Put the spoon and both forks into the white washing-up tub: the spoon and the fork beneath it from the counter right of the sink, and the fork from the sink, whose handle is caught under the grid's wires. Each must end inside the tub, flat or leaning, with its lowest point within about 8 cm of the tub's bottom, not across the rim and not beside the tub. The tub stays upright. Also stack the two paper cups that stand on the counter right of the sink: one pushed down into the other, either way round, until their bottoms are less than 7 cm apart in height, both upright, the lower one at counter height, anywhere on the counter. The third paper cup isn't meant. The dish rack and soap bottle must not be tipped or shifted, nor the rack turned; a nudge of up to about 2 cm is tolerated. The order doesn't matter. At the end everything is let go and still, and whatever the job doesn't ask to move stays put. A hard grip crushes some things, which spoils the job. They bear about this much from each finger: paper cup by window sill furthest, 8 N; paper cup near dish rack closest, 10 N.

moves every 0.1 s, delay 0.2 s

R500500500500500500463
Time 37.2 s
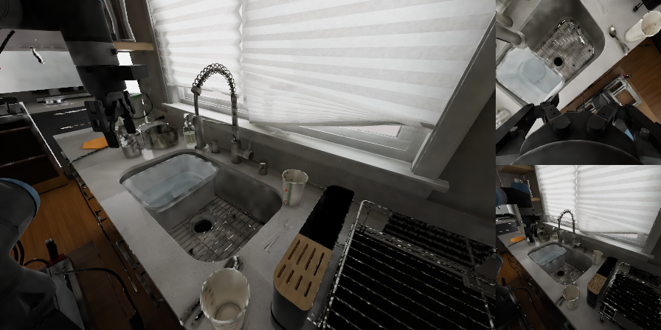C531 R428546359499600498513498401085

R500501500500500500463
R500501500500500500465
R500501500500500500481
hold
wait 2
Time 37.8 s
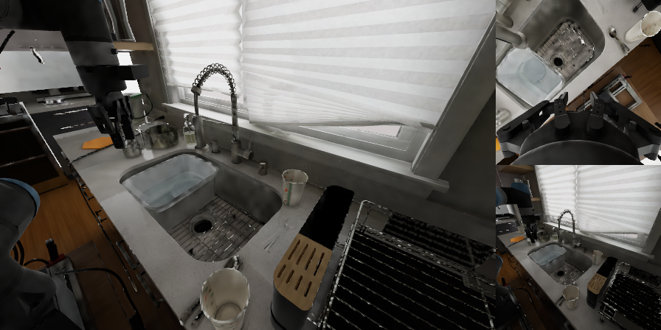C531 R428546359500600498513498401048

R503503501
R513508503499498500500
R526516507499496500500
R540525510498494501500
R551535513498493501500
R560546514498492501500
R566557513498490501500
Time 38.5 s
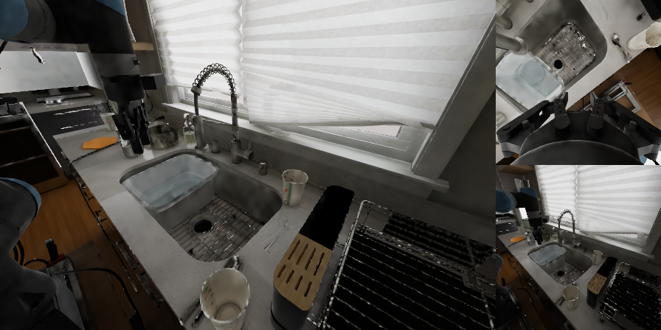C531 R441554363499600496520497402048

R569568511497489501500
R568579507496488501500
R565587504496488501500
R559595499497487502500
R551601495497487503500
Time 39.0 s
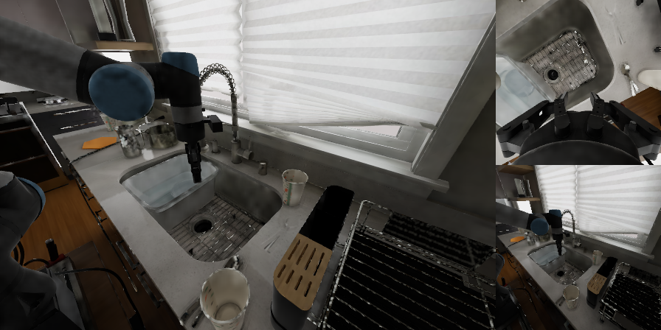C531 R474590368499600491538492408048

R542603491497487503500
R532603487496488503500
R523600484497488502500
R514594483497489502500
R506585482498490502500
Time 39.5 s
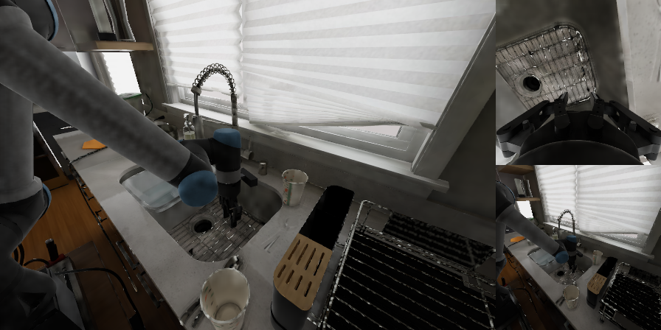C531 R489632364498599487555490417048

R500574483498492503500
R497560484498493502500
R496545488498495502500
R497527492499497501500
R498513496
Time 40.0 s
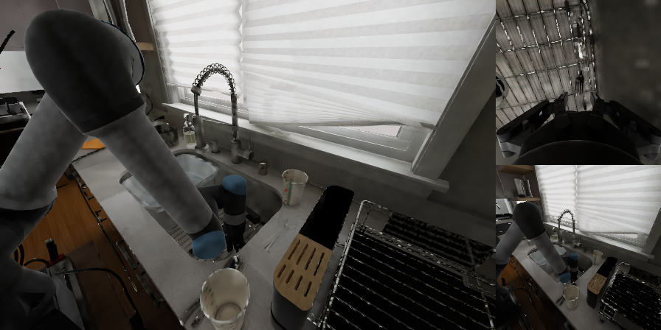C531 R490663357497599483565489425048

R499504498
R499502499
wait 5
R499501499
R499502498500502500500
R498502498501502501500
R498502498501503501500
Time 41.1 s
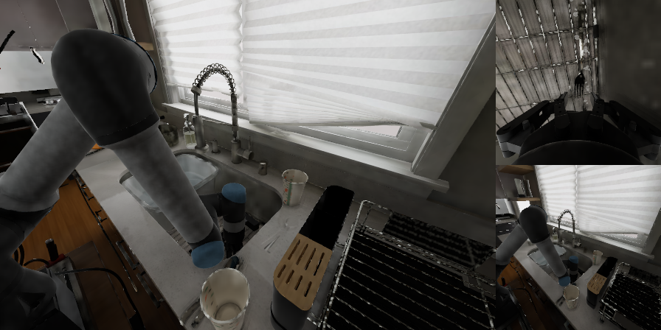C531 R490667356496599483565490425048

R498502499
R499502499500502500500
R498502499
R499501499501502500500
R499502500501501500492
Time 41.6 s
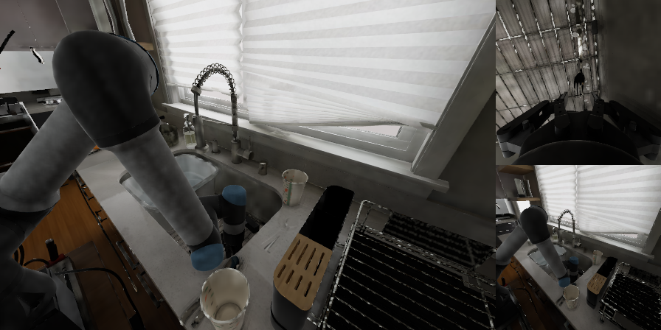C531 R489668355495599484563491423048

R500502500500501500492
R500503500500500500492
hold
R500502501500500500494
R500502501500500500494
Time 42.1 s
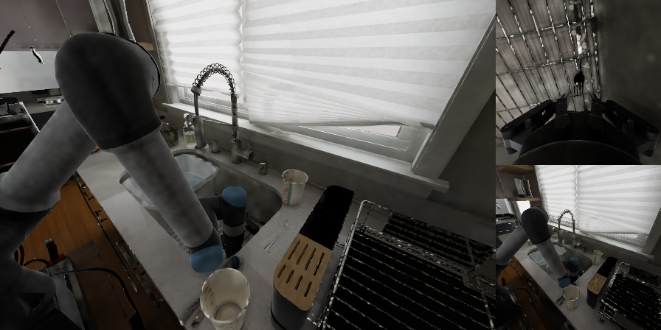C531 R489669355494599485563492423040

R500502501500500500495
hold
hold
hold
hold
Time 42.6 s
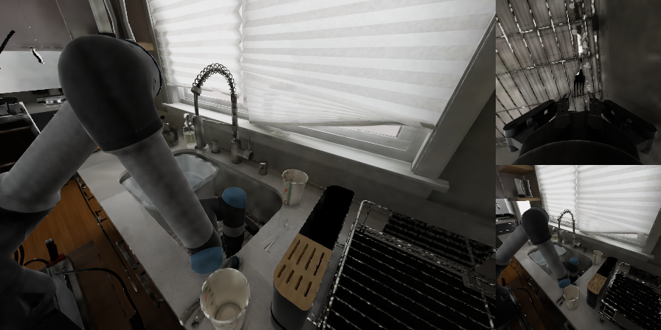C531 R489669355494599485563492423034

hold
R500501500
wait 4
R500500500500500500466
R500500500500500500466
R500500500500500500468
R500500500500500500480
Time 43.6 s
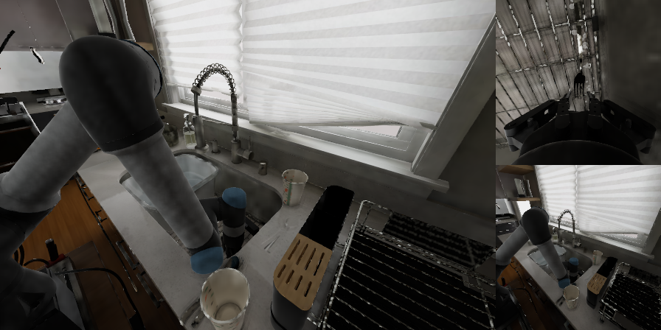C531 R489670355494599485563492423020

R500500500500500500480
R500500500500500500480
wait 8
R498499498
R496497497
R494496495499500501490
R495494495
R495492495498500502490
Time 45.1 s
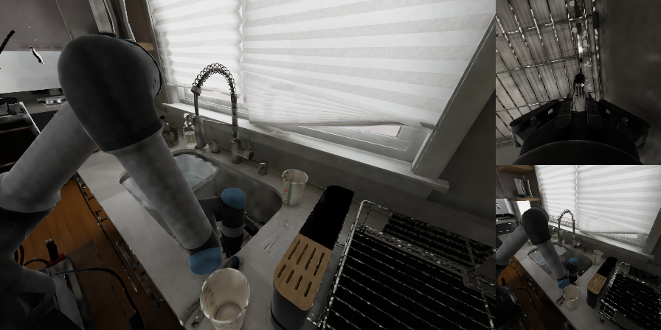C531 R487669355494599484563492423020

R495491495498500502490
R494489494497500503490
R493487493497500504490
R495489494498500503490
R495489495497500503490
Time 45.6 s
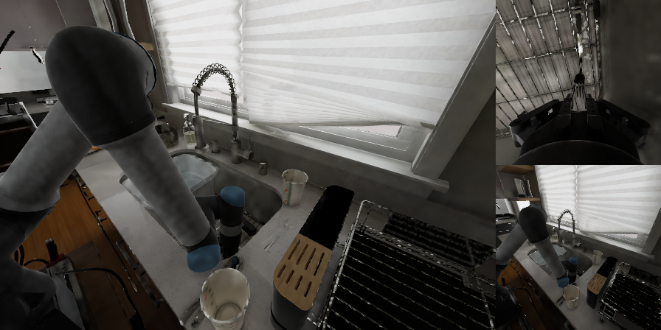C531 R484666352489598481563492423020

R495488494496500504490
R496489495496500504490
R497487496497500504490
R497486497496500504490
R498487497497500504490
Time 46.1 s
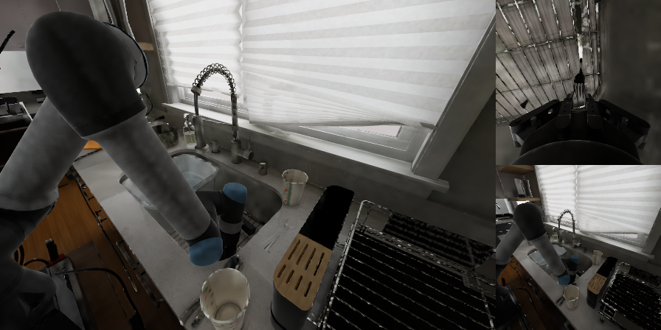C531 R481663350483595476564492423020

R499487498497500503490
R499484498497500504490
R500486499497500503490
R502486500
R502485501
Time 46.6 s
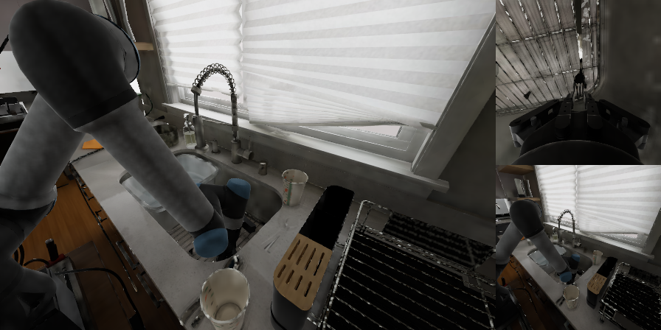C531 R480657348476592470564492424020

R502486501
R501486500
R501485500
R501486500
R501493500
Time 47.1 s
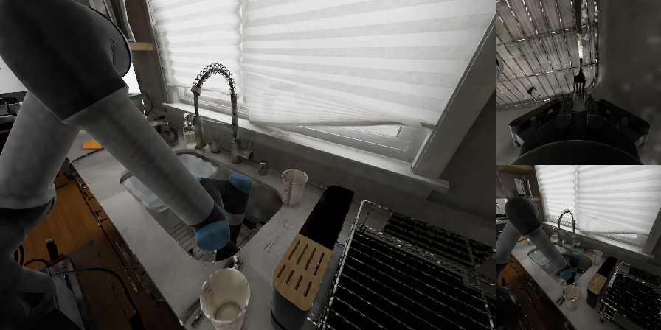C531 R480652348476592470564492424020

R501497500
R501497500
R501497500
R501498500
hold
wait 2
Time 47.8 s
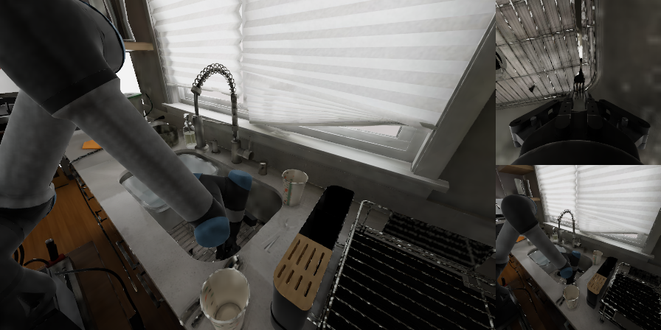C531 R480650348476592470564492424020

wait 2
R496495505502499499490
R486481519508493497490
R471463537517485493490
R456448552524477490490
R443441557528472488490
R434440556528469487490
R433445548525470486490
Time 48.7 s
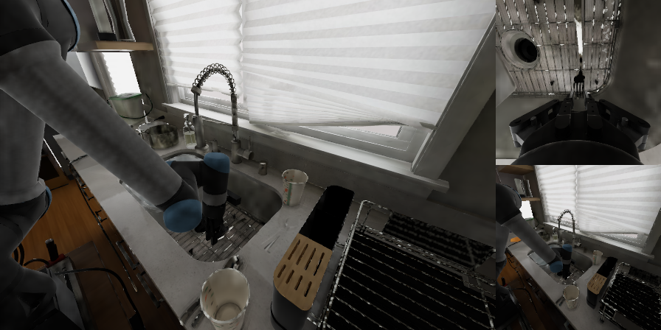C531 R466633365492599492581502441020

R441456537520474488490
R460473522513483492490
R481488510506492496490
R495498503
hold
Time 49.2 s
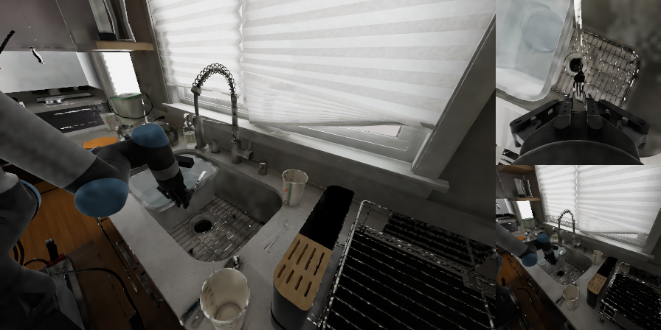C531 R443616379506598520596500473020

hold
hold
R496501506
R486501520500499501490
R472502539499500501490
R455503557498500502490
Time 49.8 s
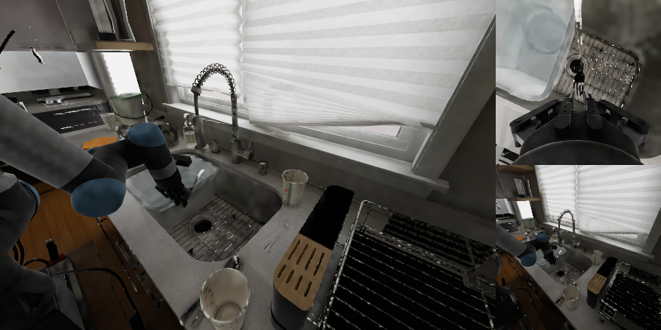C531 R441616382506598520596500473020

R440504566
R427504569498500501490
R421505563
R422505554
R433505539
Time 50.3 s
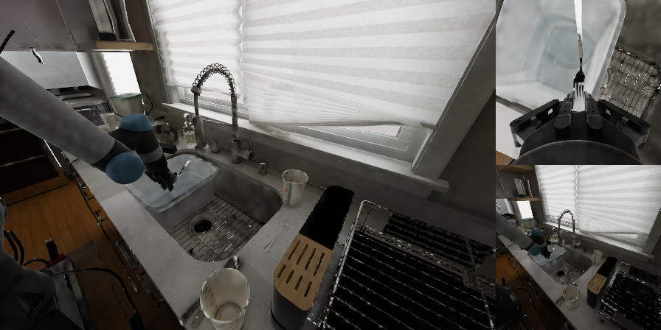C531 R414617410504598517596501473020

R454504525
R479503511
R496501503
hold
hold
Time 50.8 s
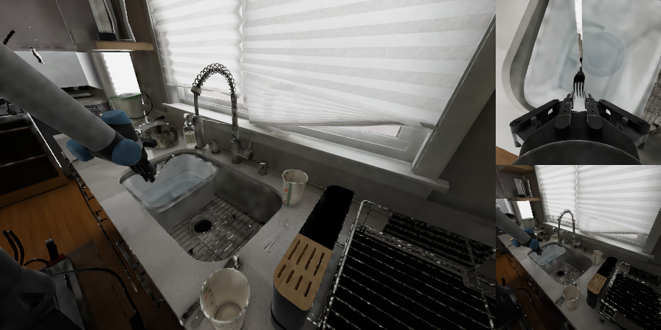C531 R395618420504598517596501473020

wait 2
R501506502499500500490
R501522505497499500490
R501543508495497501490
R500563508493496501490
R498576506492495502490
R496582502491496502490
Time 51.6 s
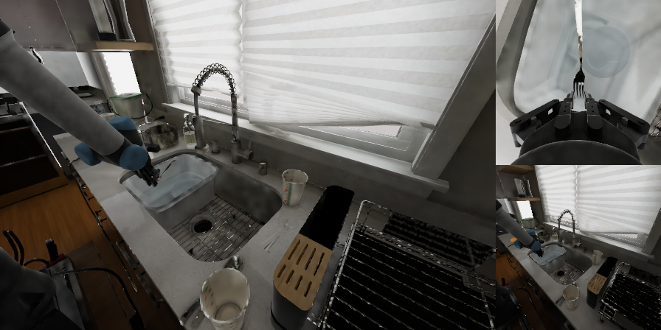C531 R396631422503599512597500476020

R494579498492496502490
R493566495493496501490
R494544495496497501490
R497520497
R499505499
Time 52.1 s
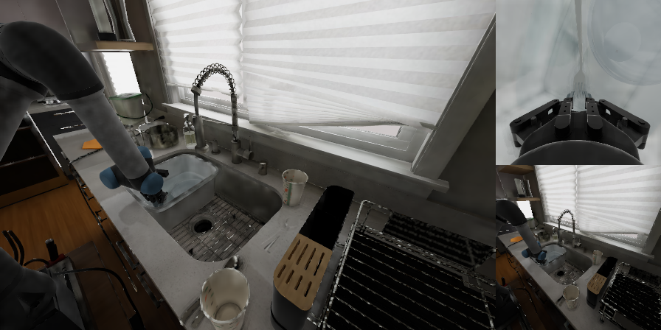C531 R393663422500600500598500482020

hold
hold
hold
R500500500500500500514
R500499500500500500514
R500499500500500500514
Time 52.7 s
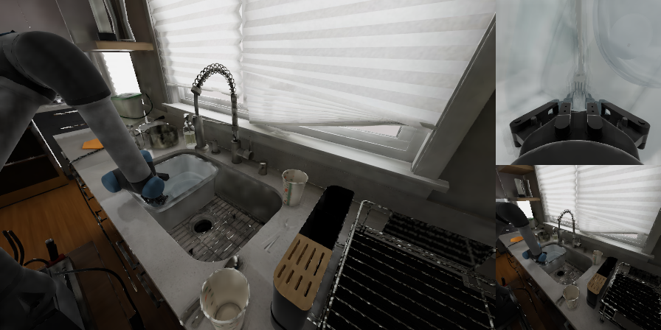C531 R393664421500600500598500482020

R500500500500500500507
hold
hold
hold
R502492500501502499500
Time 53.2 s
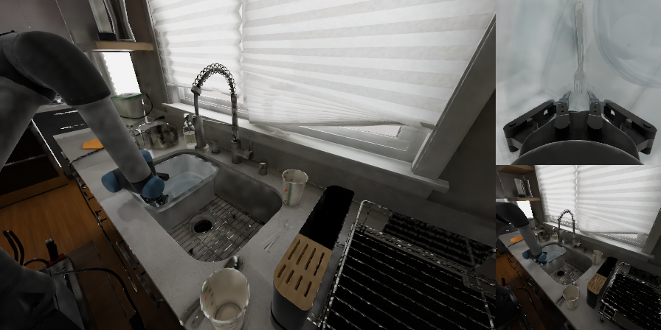C531 R393664421500600500598500482034

R508473500504507497500
R515446498508515494500
R521425494512521493500
R522414487515525492500
R520414481517526492500
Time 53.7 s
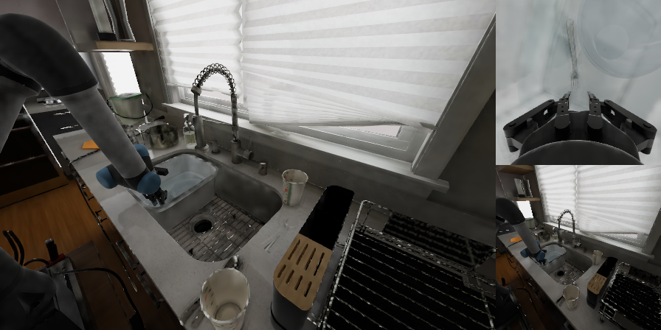C531 R397648420506600508594497467034

R516423477516525493500
R512439479514521495500
R507461485509514497500
R503482493505506498500
R501495498
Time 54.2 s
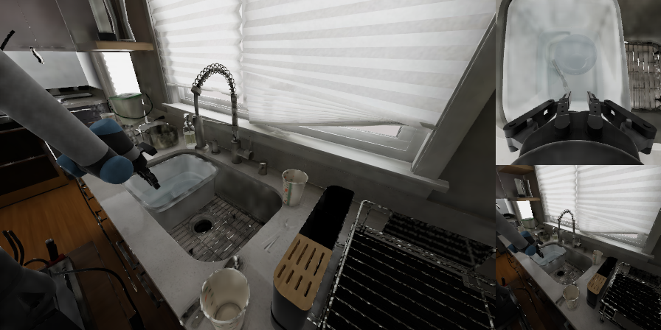C531 R404617412521594525577500436034

hold
hold
hold
R505501499500502500500
R519501496501505498500
R539502490502510495500
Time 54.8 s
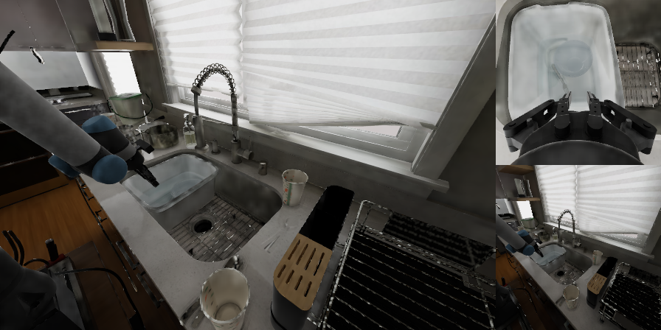C531 R404616411522594526576500435034

R559502483503516491500
R574502473504521489500
R586500461504525487500
R592499446504528485500
R593496432503532484500
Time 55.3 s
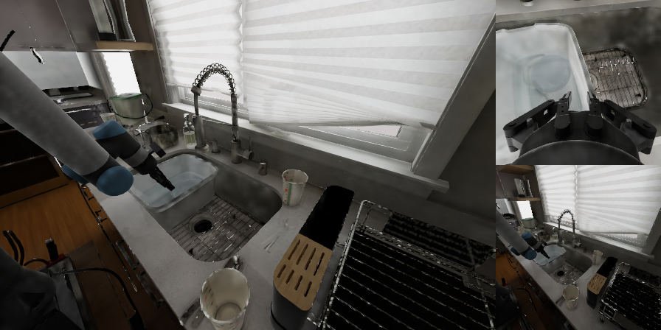C531 R431616402541588523556495418034

R589494418503534483500
R581490407503535482500
R569488398502536482500
R554485393501536482500
R539484392501535483500
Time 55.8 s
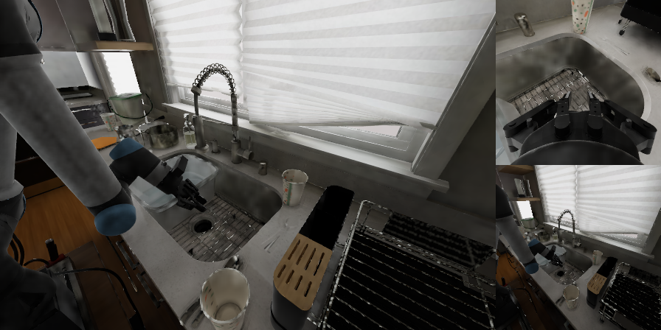C531 R471612365570571497504491400034

R525484396500532484500
R513484404500530486500
R503485416499526487500
R497487431499522489500
R494491449499516492500
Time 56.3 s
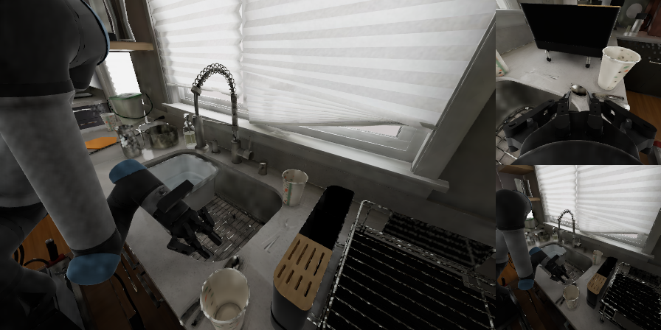C531 R483604319575553459454497411034

R495495469499510496500
R497499487500504499500
R499501497
hold
hold
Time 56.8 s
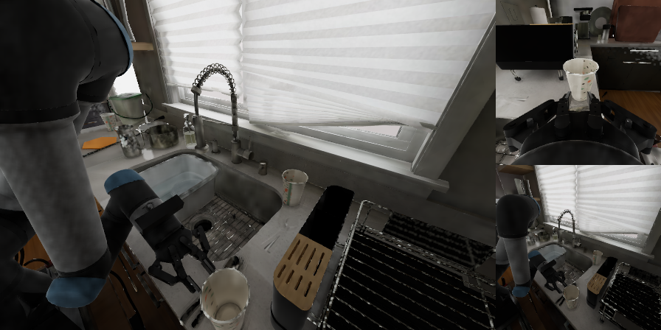C531 R481601306571547448441500419034

hold
R501501498500500500540
R503501496500500500540
R505502494499500500540
R506502494499500500536
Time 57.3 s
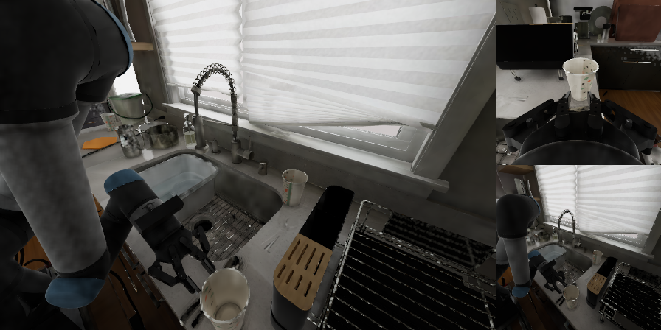C531 R481601305571547448441500419049

R508502493500500500523
R511502491500500500510
R512502491
R512501492
R509501494
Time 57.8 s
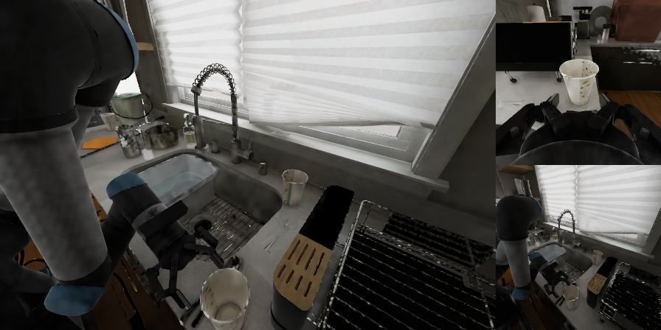C531 R485602301571547447441500420085

R509500494
R508500494
R509500494
R507500496
R507500496
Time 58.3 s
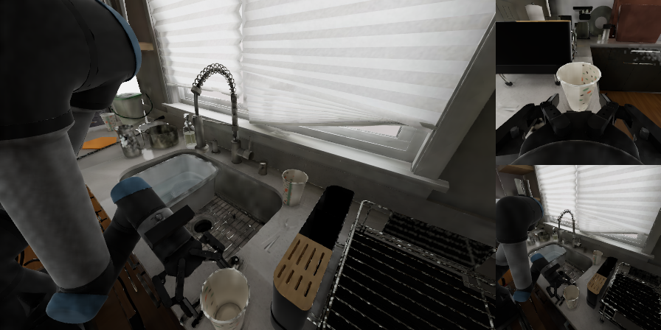C531 R489602298571547447441500420085

R506500497
R507500496
R506500497
R505499497
R504499498
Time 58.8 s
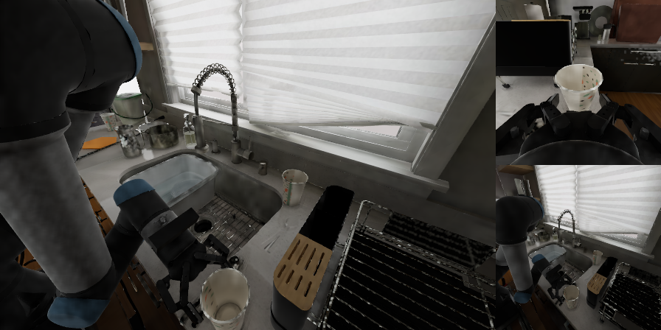C531 R491602297571547447440500420085

R504499498
R504499498
R504499498
R504499498
R504499499
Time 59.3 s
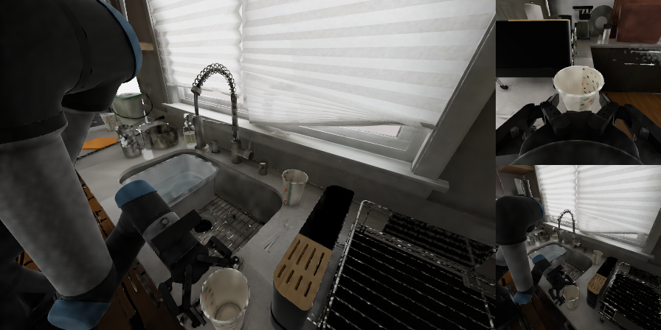C531 R492602296571547447441500420085

R503499499
R503499499
R504499498
R504499498
R504499498
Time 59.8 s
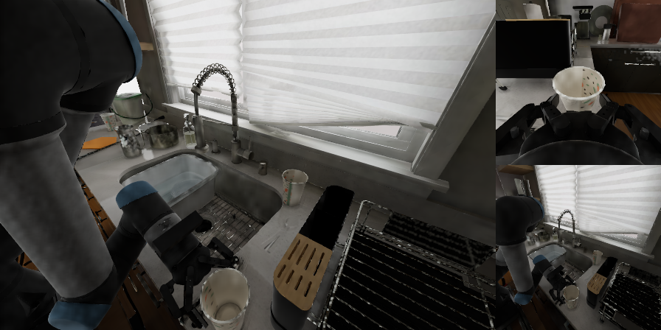C531 R494602295571547447440500420085

R503499499
R503499499
R503499499
R503498499500500500494
R502498500500500500494
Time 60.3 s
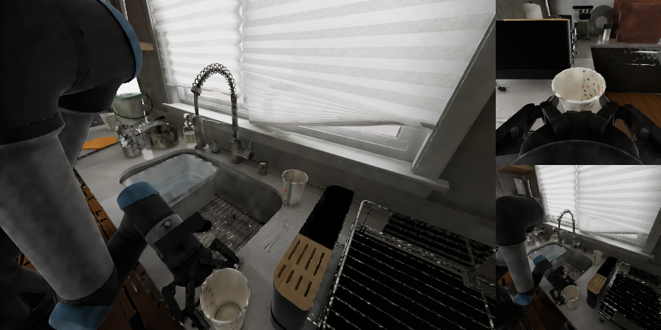C531 R494602294571547447440500420085

R502498500500500500494
hold
hold
hold
R500493500
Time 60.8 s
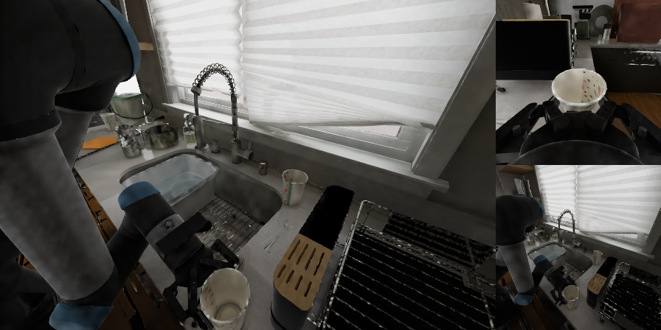C531 R495602294571547447440500420078

R500487500
R500487500
R499488501
R498488501
R498488501
R498488501
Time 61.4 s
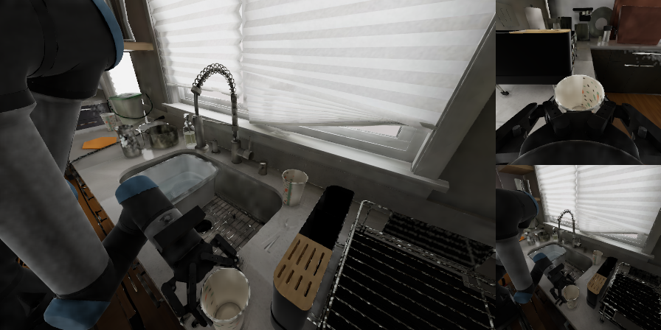C531 R495597294571547447440500420078

R497487502
R497489502
R496489503
R496488503
R496488503
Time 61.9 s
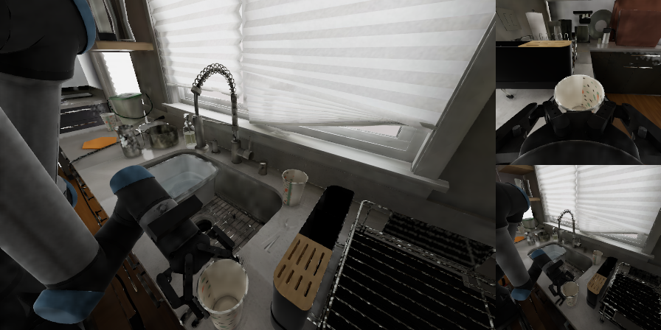C531 R494592295571547447440500420078

R496489502
R495488503
R496489503
R496489503
R496488503
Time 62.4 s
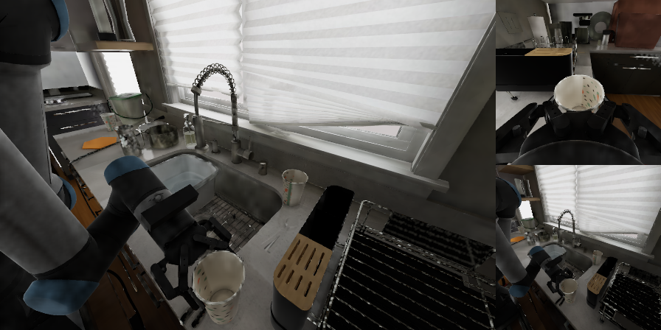C531 R493585296571547447440500420078

R496489503
R497495502
hold
hold
hold
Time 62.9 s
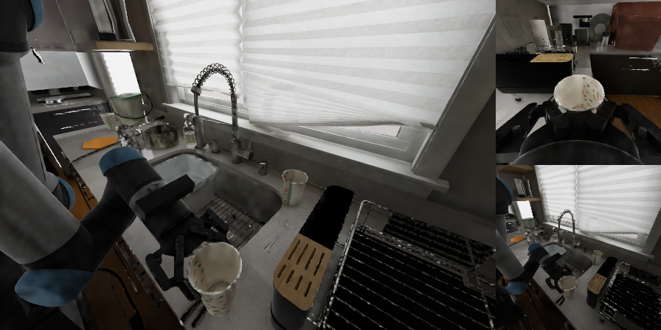C531 R491582297571547447440500420078

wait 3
R506499504500499500500
R522498515500495500500
R544495533500490500500
R563493554500486500500
R575488574500482500500
R580483592500480500500
R578478605500478501500
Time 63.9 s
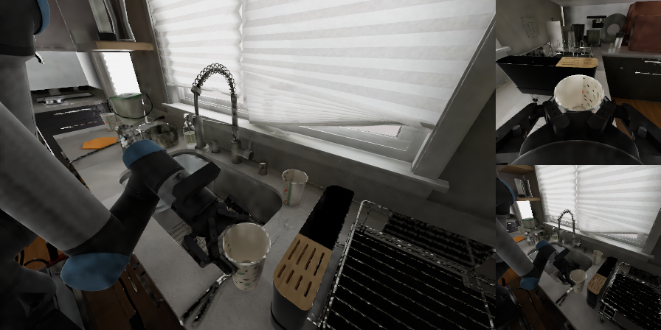C531 R512579314578547459454500411078

R570473615500478501500
R557471617500478501500
R543470613500479500500
R530472600500482500500
R518478580500486500500
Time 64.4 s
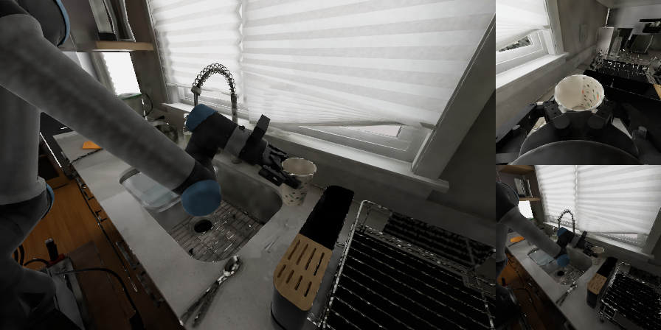C531 R542564369588547491489500401078

R510487551500492500500
R504496523499496500500
R502501506
R501503501
R501503500
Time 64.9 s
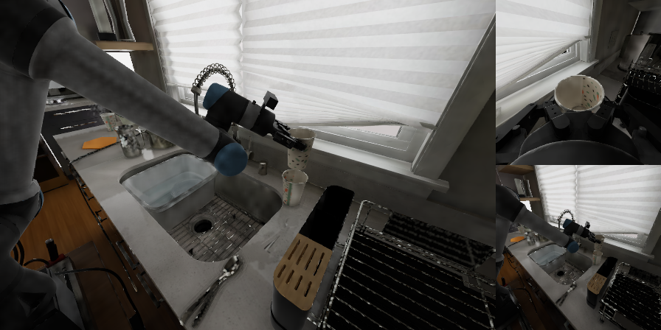C531 R546559386589546499499500400078

R501503500
R501503500
R501502500
hold
hold
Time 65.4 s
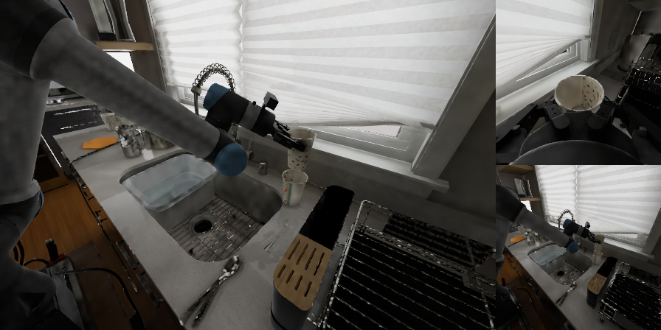C531 R546560386589547499499500400078

hold
R500507500
R500512500
R500512500
R500512500
R500514500
R500513500
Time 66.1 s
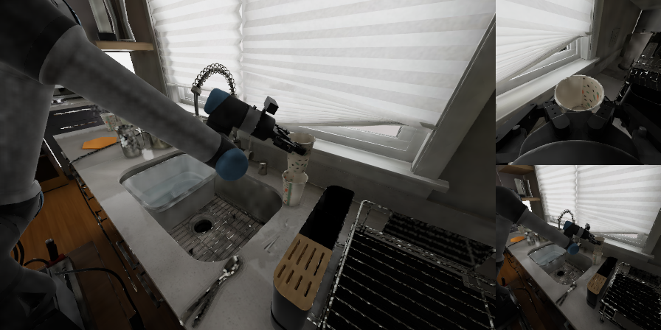C531 R546563387588547499500500400078

R499513500
R499514500
R499513500
R499513500
R499514500
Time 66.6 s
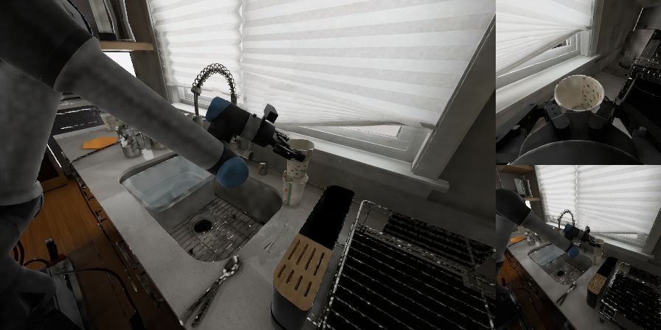C531 R546569387588547499500500400078

R499513500
R499512500
R499512500
R499513500
R499512500
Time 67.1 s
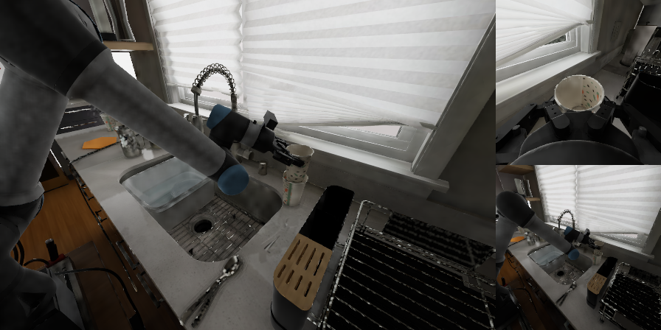C531 R546574387588547499500500400078

R498511500
R498511500
R498510500
R499509500
R499508500
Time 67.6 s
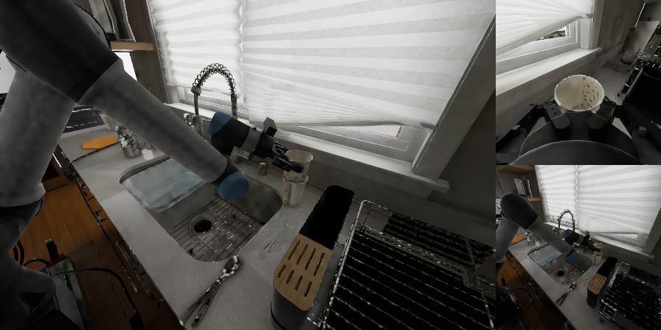C531 R546579387588547499500500400078

R499507500
R499507500
R499506500
R499506500
R499504500
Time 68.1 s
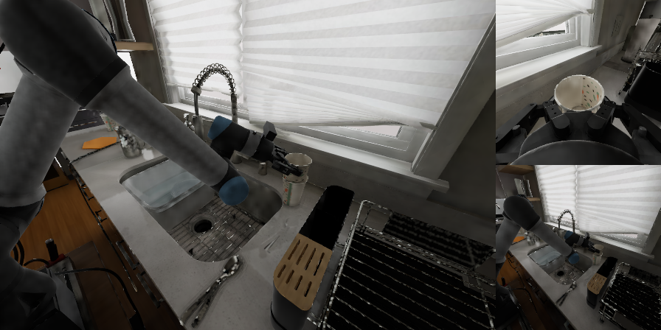C531 R546582387588547499500500400078

R499504500
R499504500
R499504500
R499504500
R499503500
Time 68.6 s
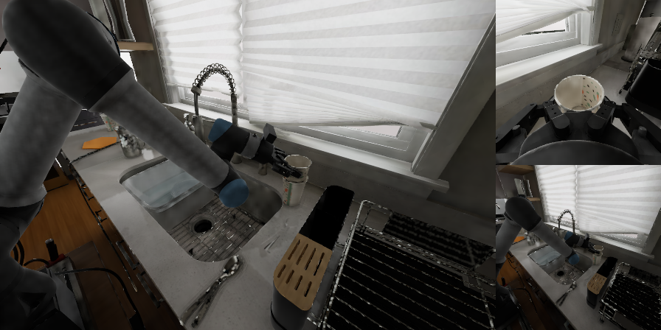C531 R546584387588547499500500400078

R499504500
R499503499
R499504500
R499503500
R499504500
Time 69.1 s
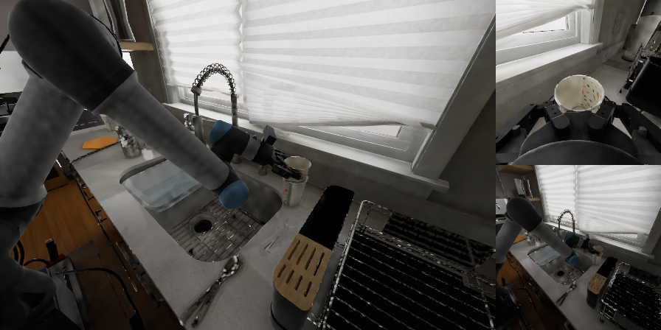C531 R546585387588547499500500400078

R499503500
R499503500
R499503500
R499502500
hold
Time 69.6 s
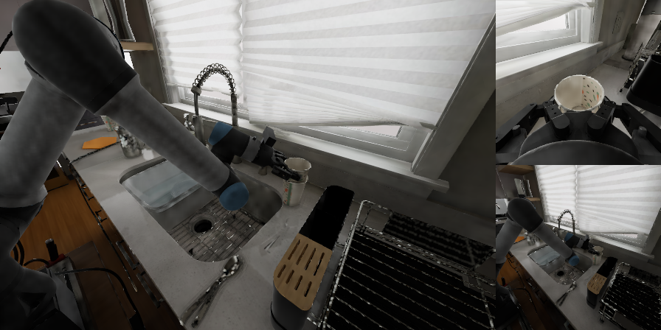C531 R546586387588547499500500400078

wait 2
R499501500500500500507
R499501500500500500507
R500501500500500493506
R501500500500500485500
R501501500500500479500
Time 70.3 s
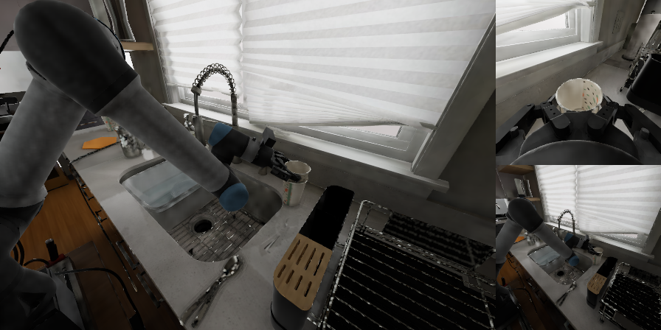C531 R546586387589545499499500400085

R501500500500500479500
R501501500500500479500
R501501500500500480500
R500501501500500487500
R500500501500500495500
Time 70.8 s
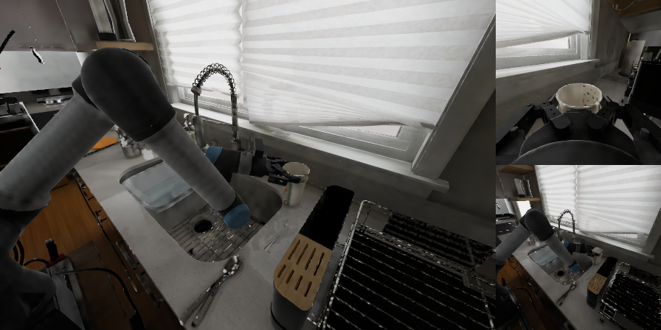C531 R546587386599513499499500400085

hold
hold
R501498500
R501498500
R501498500
R501498500
R500498500
R500498500
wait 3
R497499500
R493500500
R489500500
R488500500
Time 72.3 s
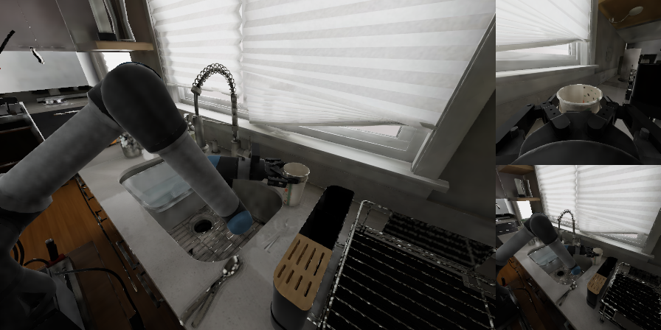C531 R545587387600509499499500400085

R487500500
R486500501
R484500501
R483499501
R486500500
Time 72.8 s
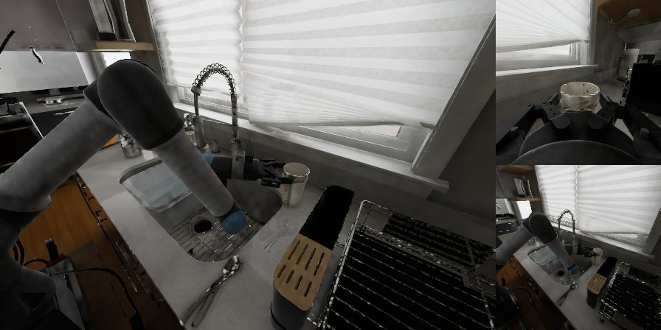C531 R540587387600509499499500400085

R487498500500500503500
R487497500500500506500
R487495500500500507500
R488494501500500510500
R488492501500500514500
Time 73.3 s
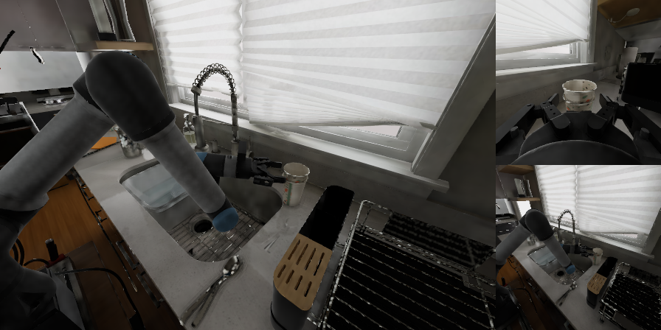C531 R534586387599515499499500400085

R490492500501500513500
R490492500501500514500
R489492501501500515500
R490492500500500514500
R490493500500500513500
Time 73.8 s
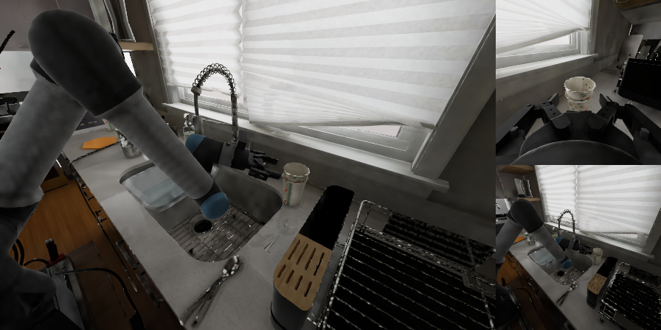C531 R530582387593536500500500400085

R489493500500500515500
R490493500501501513500
R495496499501501507500
hold
hold
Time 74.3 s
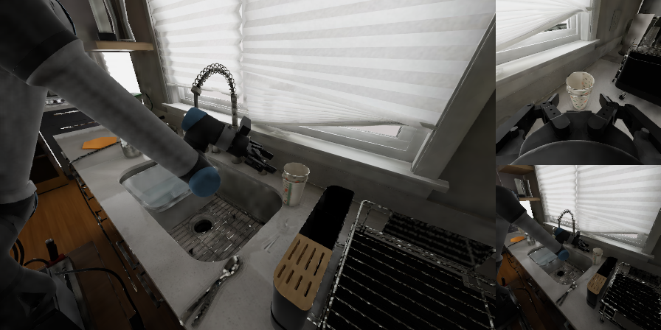C531 R526579387585553499499500400085

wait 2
R500502498499499501500
R501505491496499503500
R503509481492497505500
R504513470488496509500
R503517461485494512500
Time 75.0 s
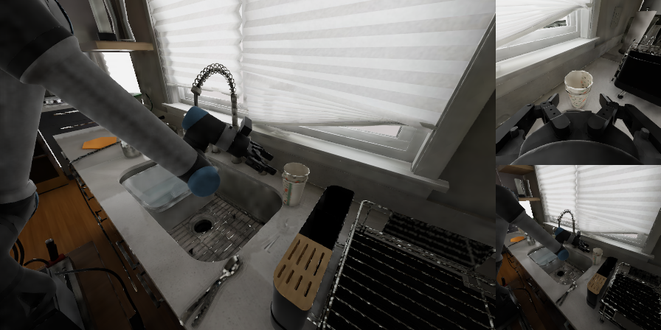C531 R526581384583556498500496400085

R501520453482493515500
R498524446481491517500
R494526441481489520500
R488527438483487522500
R481527437485486524500
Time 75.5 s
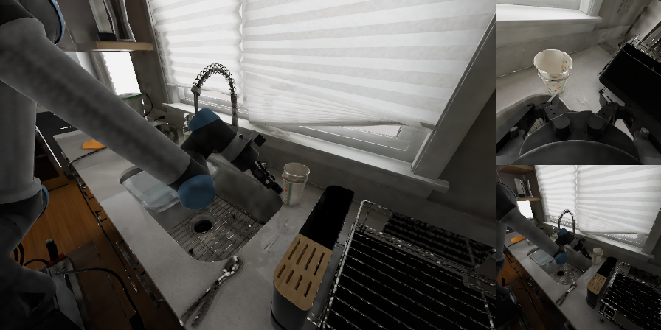C531 R526590362568572490517471406085

R474528437487485524500
R468527439489484525500
R463526443492484525500
R459523448495484524500
R457520454499484522500
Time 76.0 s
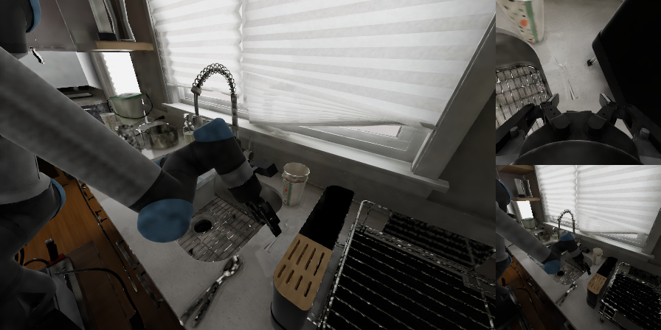C531 R514603334539591487551467420085

R456517460501485521500
R457514467503486519500
R459512474504488516500
R464509480506489513500
R470507486505491510500
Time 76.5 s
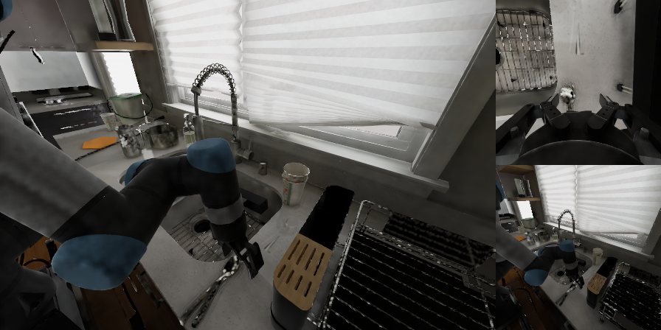C531 R495610317511599494575488435085

R478505490504493508500
R486503495502496504500
R494501497
R498500499
hold
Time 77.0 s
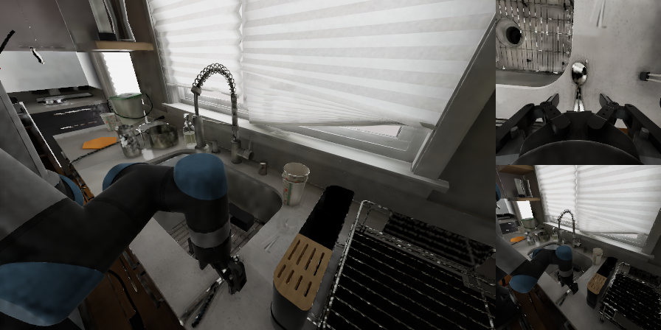C531 R486612312500600500582500442085

hold
hold
R500502500500500501487
R499503500500501501487
R500503500500501500475
R500503500500501500486
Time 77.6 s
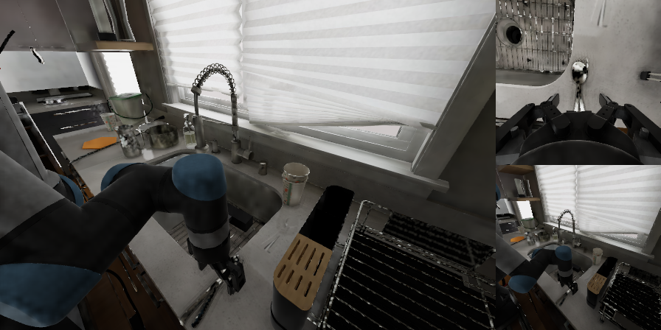C531 R486612312500600500581500442072

R500503500500500500488
R500504500500500500489
R500504500500500500489
R500504499500500500489
R499504499
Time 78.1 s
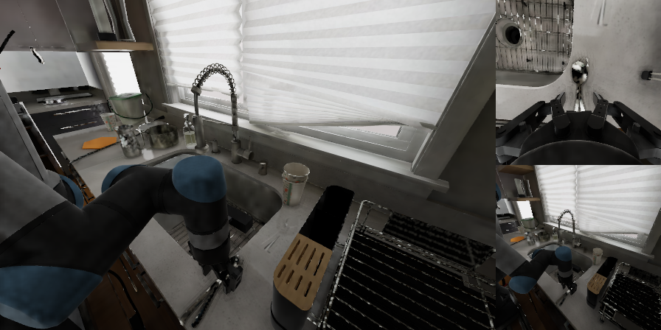C531 R486613312501600500581499442048

R500504500
R500504500500500501492
R500504500500500501492
R500504500500500501493
R500504500
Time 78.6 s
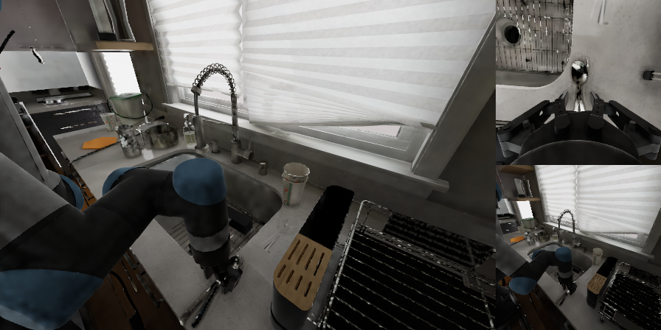C531 R486614312500600500581500442040

R500504501500500500460
R501502501500500500460
R501502501500500500462
R500502500500500500478
R500502501500500500493
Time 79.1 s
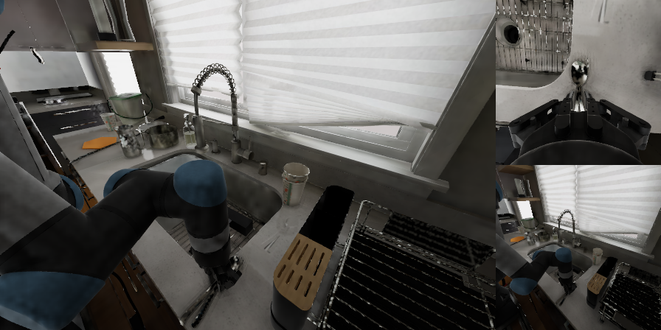C531 R486615312500600500581500442007

R499501501500500501493
R499501501500500501493
hold
R499495500
R499489500
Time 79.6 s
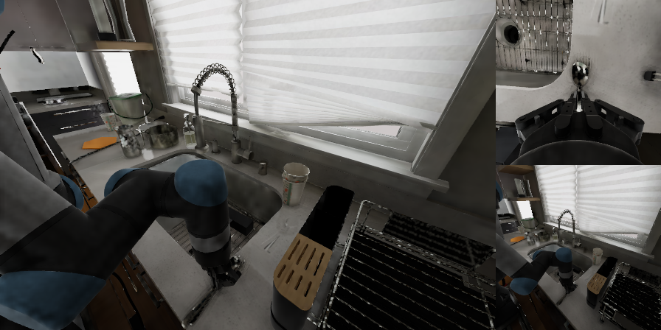C531 R486615312500600500581500442007

R499488500
R501487500
R501485499
R502486499
R501492499
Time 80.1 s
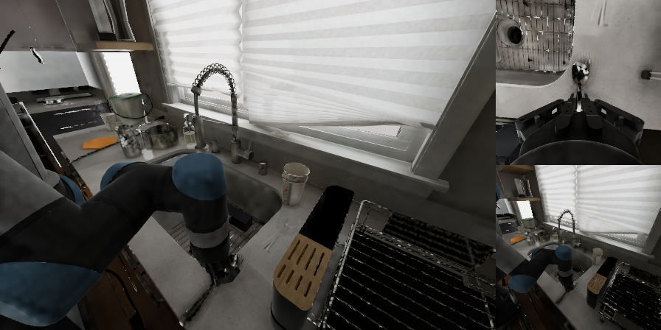C531 R485611312499600500581500442007

R502496500
R501497500
R502497500
R501498499
R501498499
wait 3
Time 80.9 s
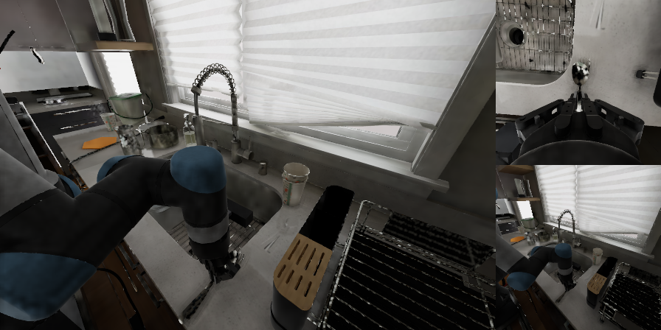C531 R485609312500600500581500442007

hold
R500499508501499499493
R496498532504494497493
R489497566508488495493
R476495599511481494493
R460492621514476493493
R439489633517472493493
R417487634519470494493
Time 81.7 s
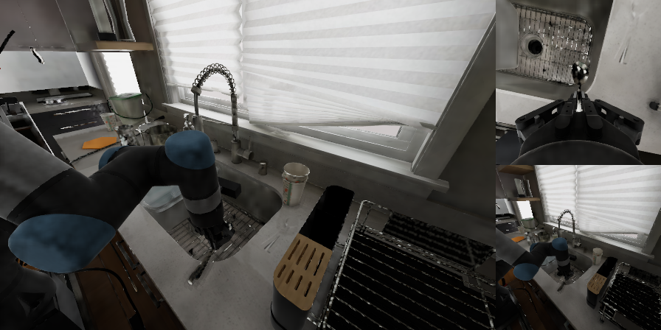C531 R478607343506599513592500460007

R441491584512481497493
R431489575512480499493
R416487574514478500493
R383482588518471500493
R392483565516475501493
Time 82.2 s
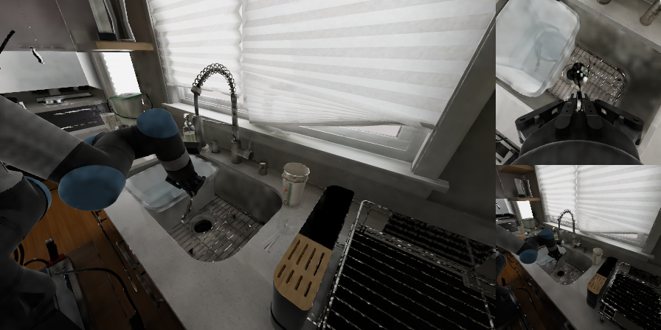C531 R445601389501593538600500497007

R413486542512480502493
R443492523507487502493
R474497509503495501493
R493500502
hold
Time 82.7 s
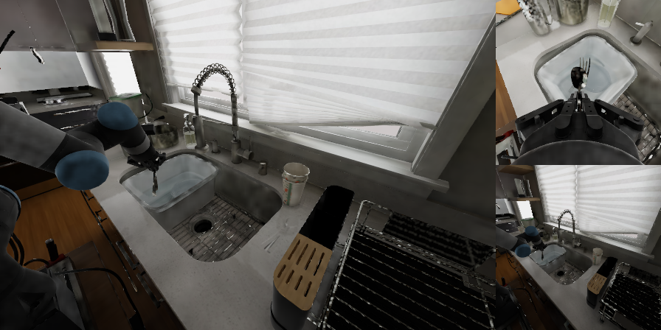C531 R410596408487585551597500525007

hold
hold
R499504502499499500493
R500514507495499500493
R501528514490499499493
R500544521486499497493
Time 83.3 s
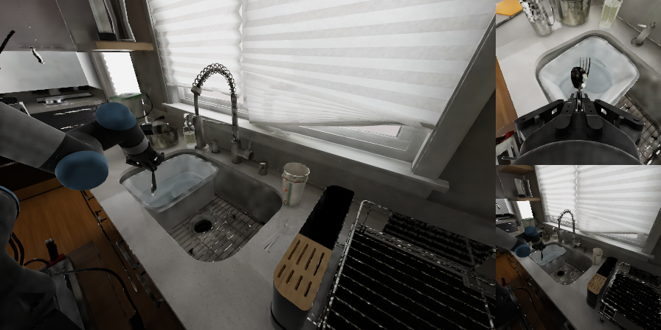C531 R410597409487586550597500525007

R497559527484499494493
R492573531482498492493
R486582532482498490493
R480588530482498488493
R476589525484498487493
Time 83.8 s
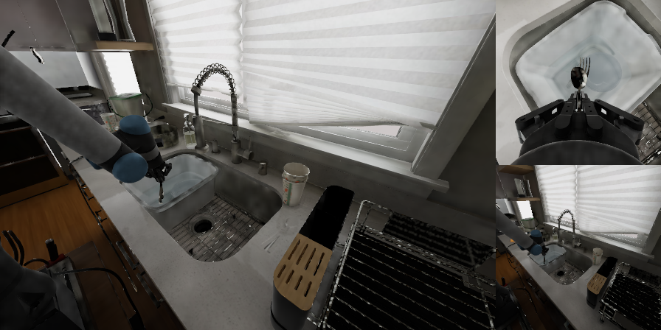C531 R407624421494596526596498528007

R473585518487498487493
R474575512490498488493
R478559507493498489493
R486537503496499493493
R493517501498499497493
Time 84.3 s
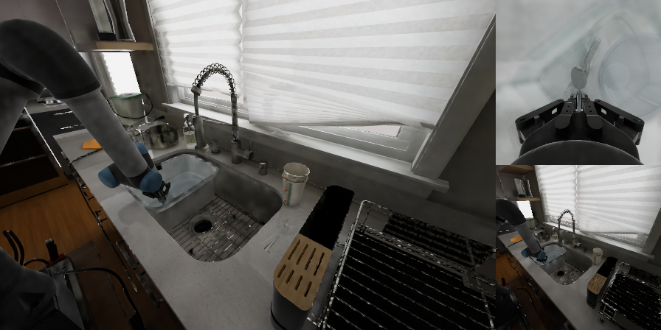C531 R396660429513599507593485532007

R498505500
hold
hold
hold
hold
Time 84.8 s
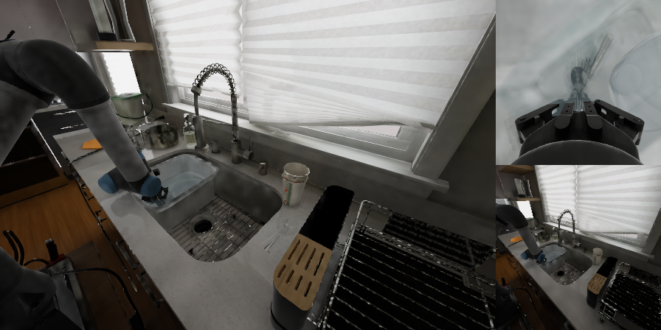C531 R394664429516599506593483533007

R500501500500500500521
R500500500500500500521
R500499500500500500521
R500499500500500500509
hold
hold
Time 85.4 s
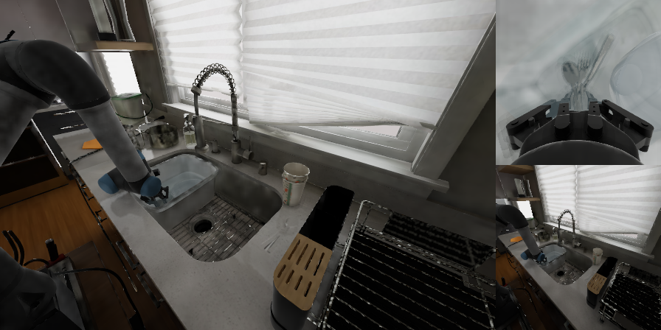C531 R394664429516599506593483533028

hold
R500492502
R501472505501500503500
R501444507503500507500
R501419506504500510500
R498405501505500511500
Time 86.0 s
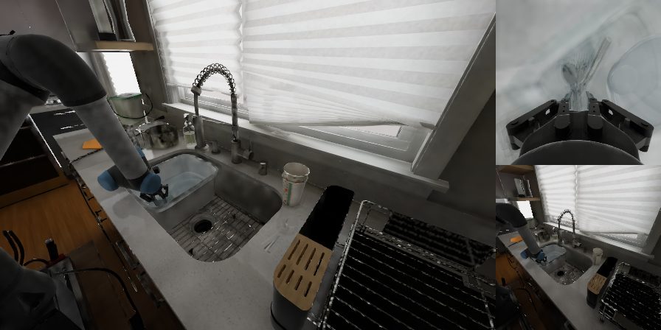C531 R394656430512599507593486533028

R496402495506499511500
R493410488506499510500
R492428486505499508500
R494453489503500505500
R497479494502500503500
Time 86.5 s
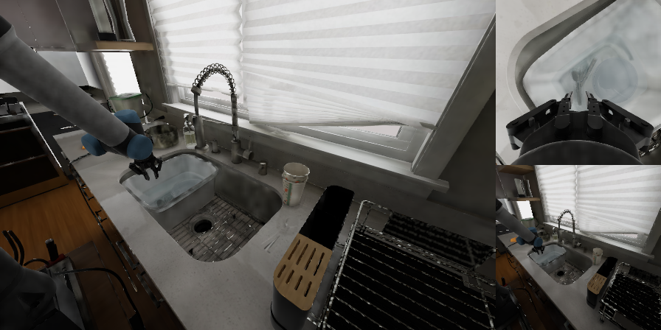C531 R392615428496599515594499534028

R500495498
hold
hold
hold
R500496499500500500540
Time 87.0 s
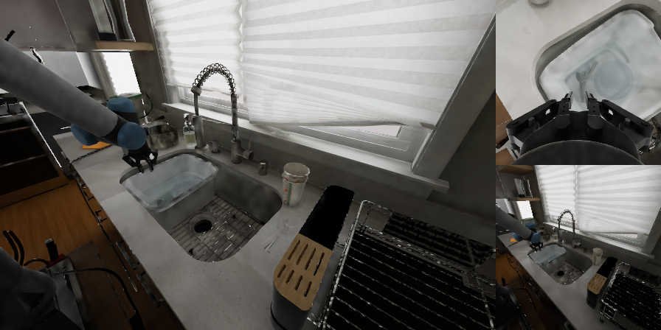C531 R391610426494598517594500534028

R500492499500500500540
R500489500500500500540
R501488501500500500540
R501492501500500500529
R500495501500500499516
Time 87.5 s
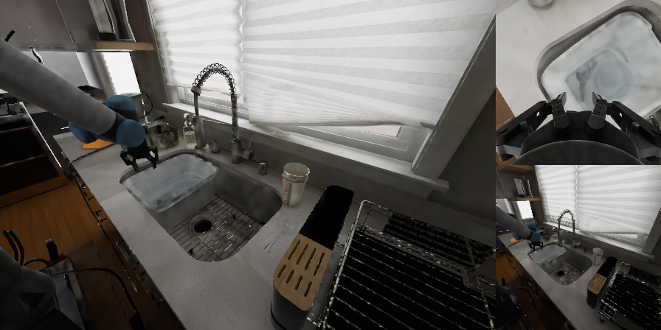C531 R391607426494598516594501534069

R500499501
hold
hold
hold
hold
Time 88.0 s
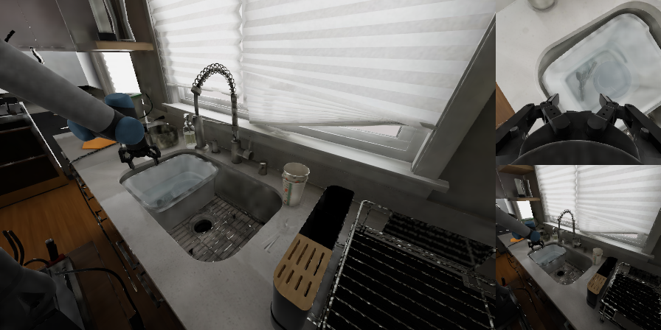C531 R391606426494599516594500534085

hold
hold
hold
hold
hold
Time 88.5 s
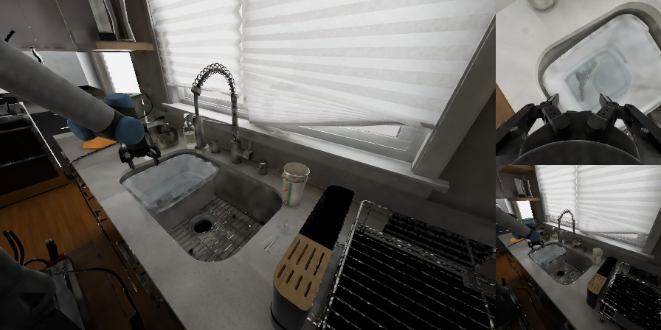C531 R391606426494599516594500534085

hold
hold
hold
hold
hold
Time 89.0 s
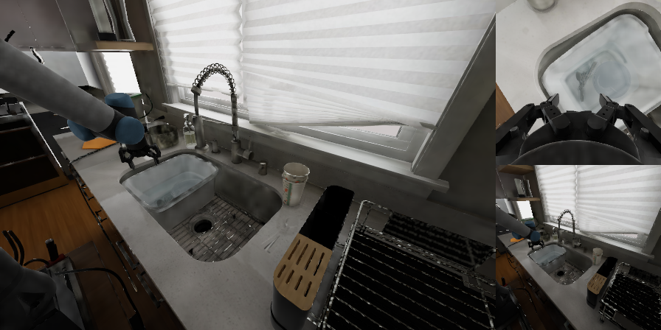C531 R391606426494599516594500534085

done
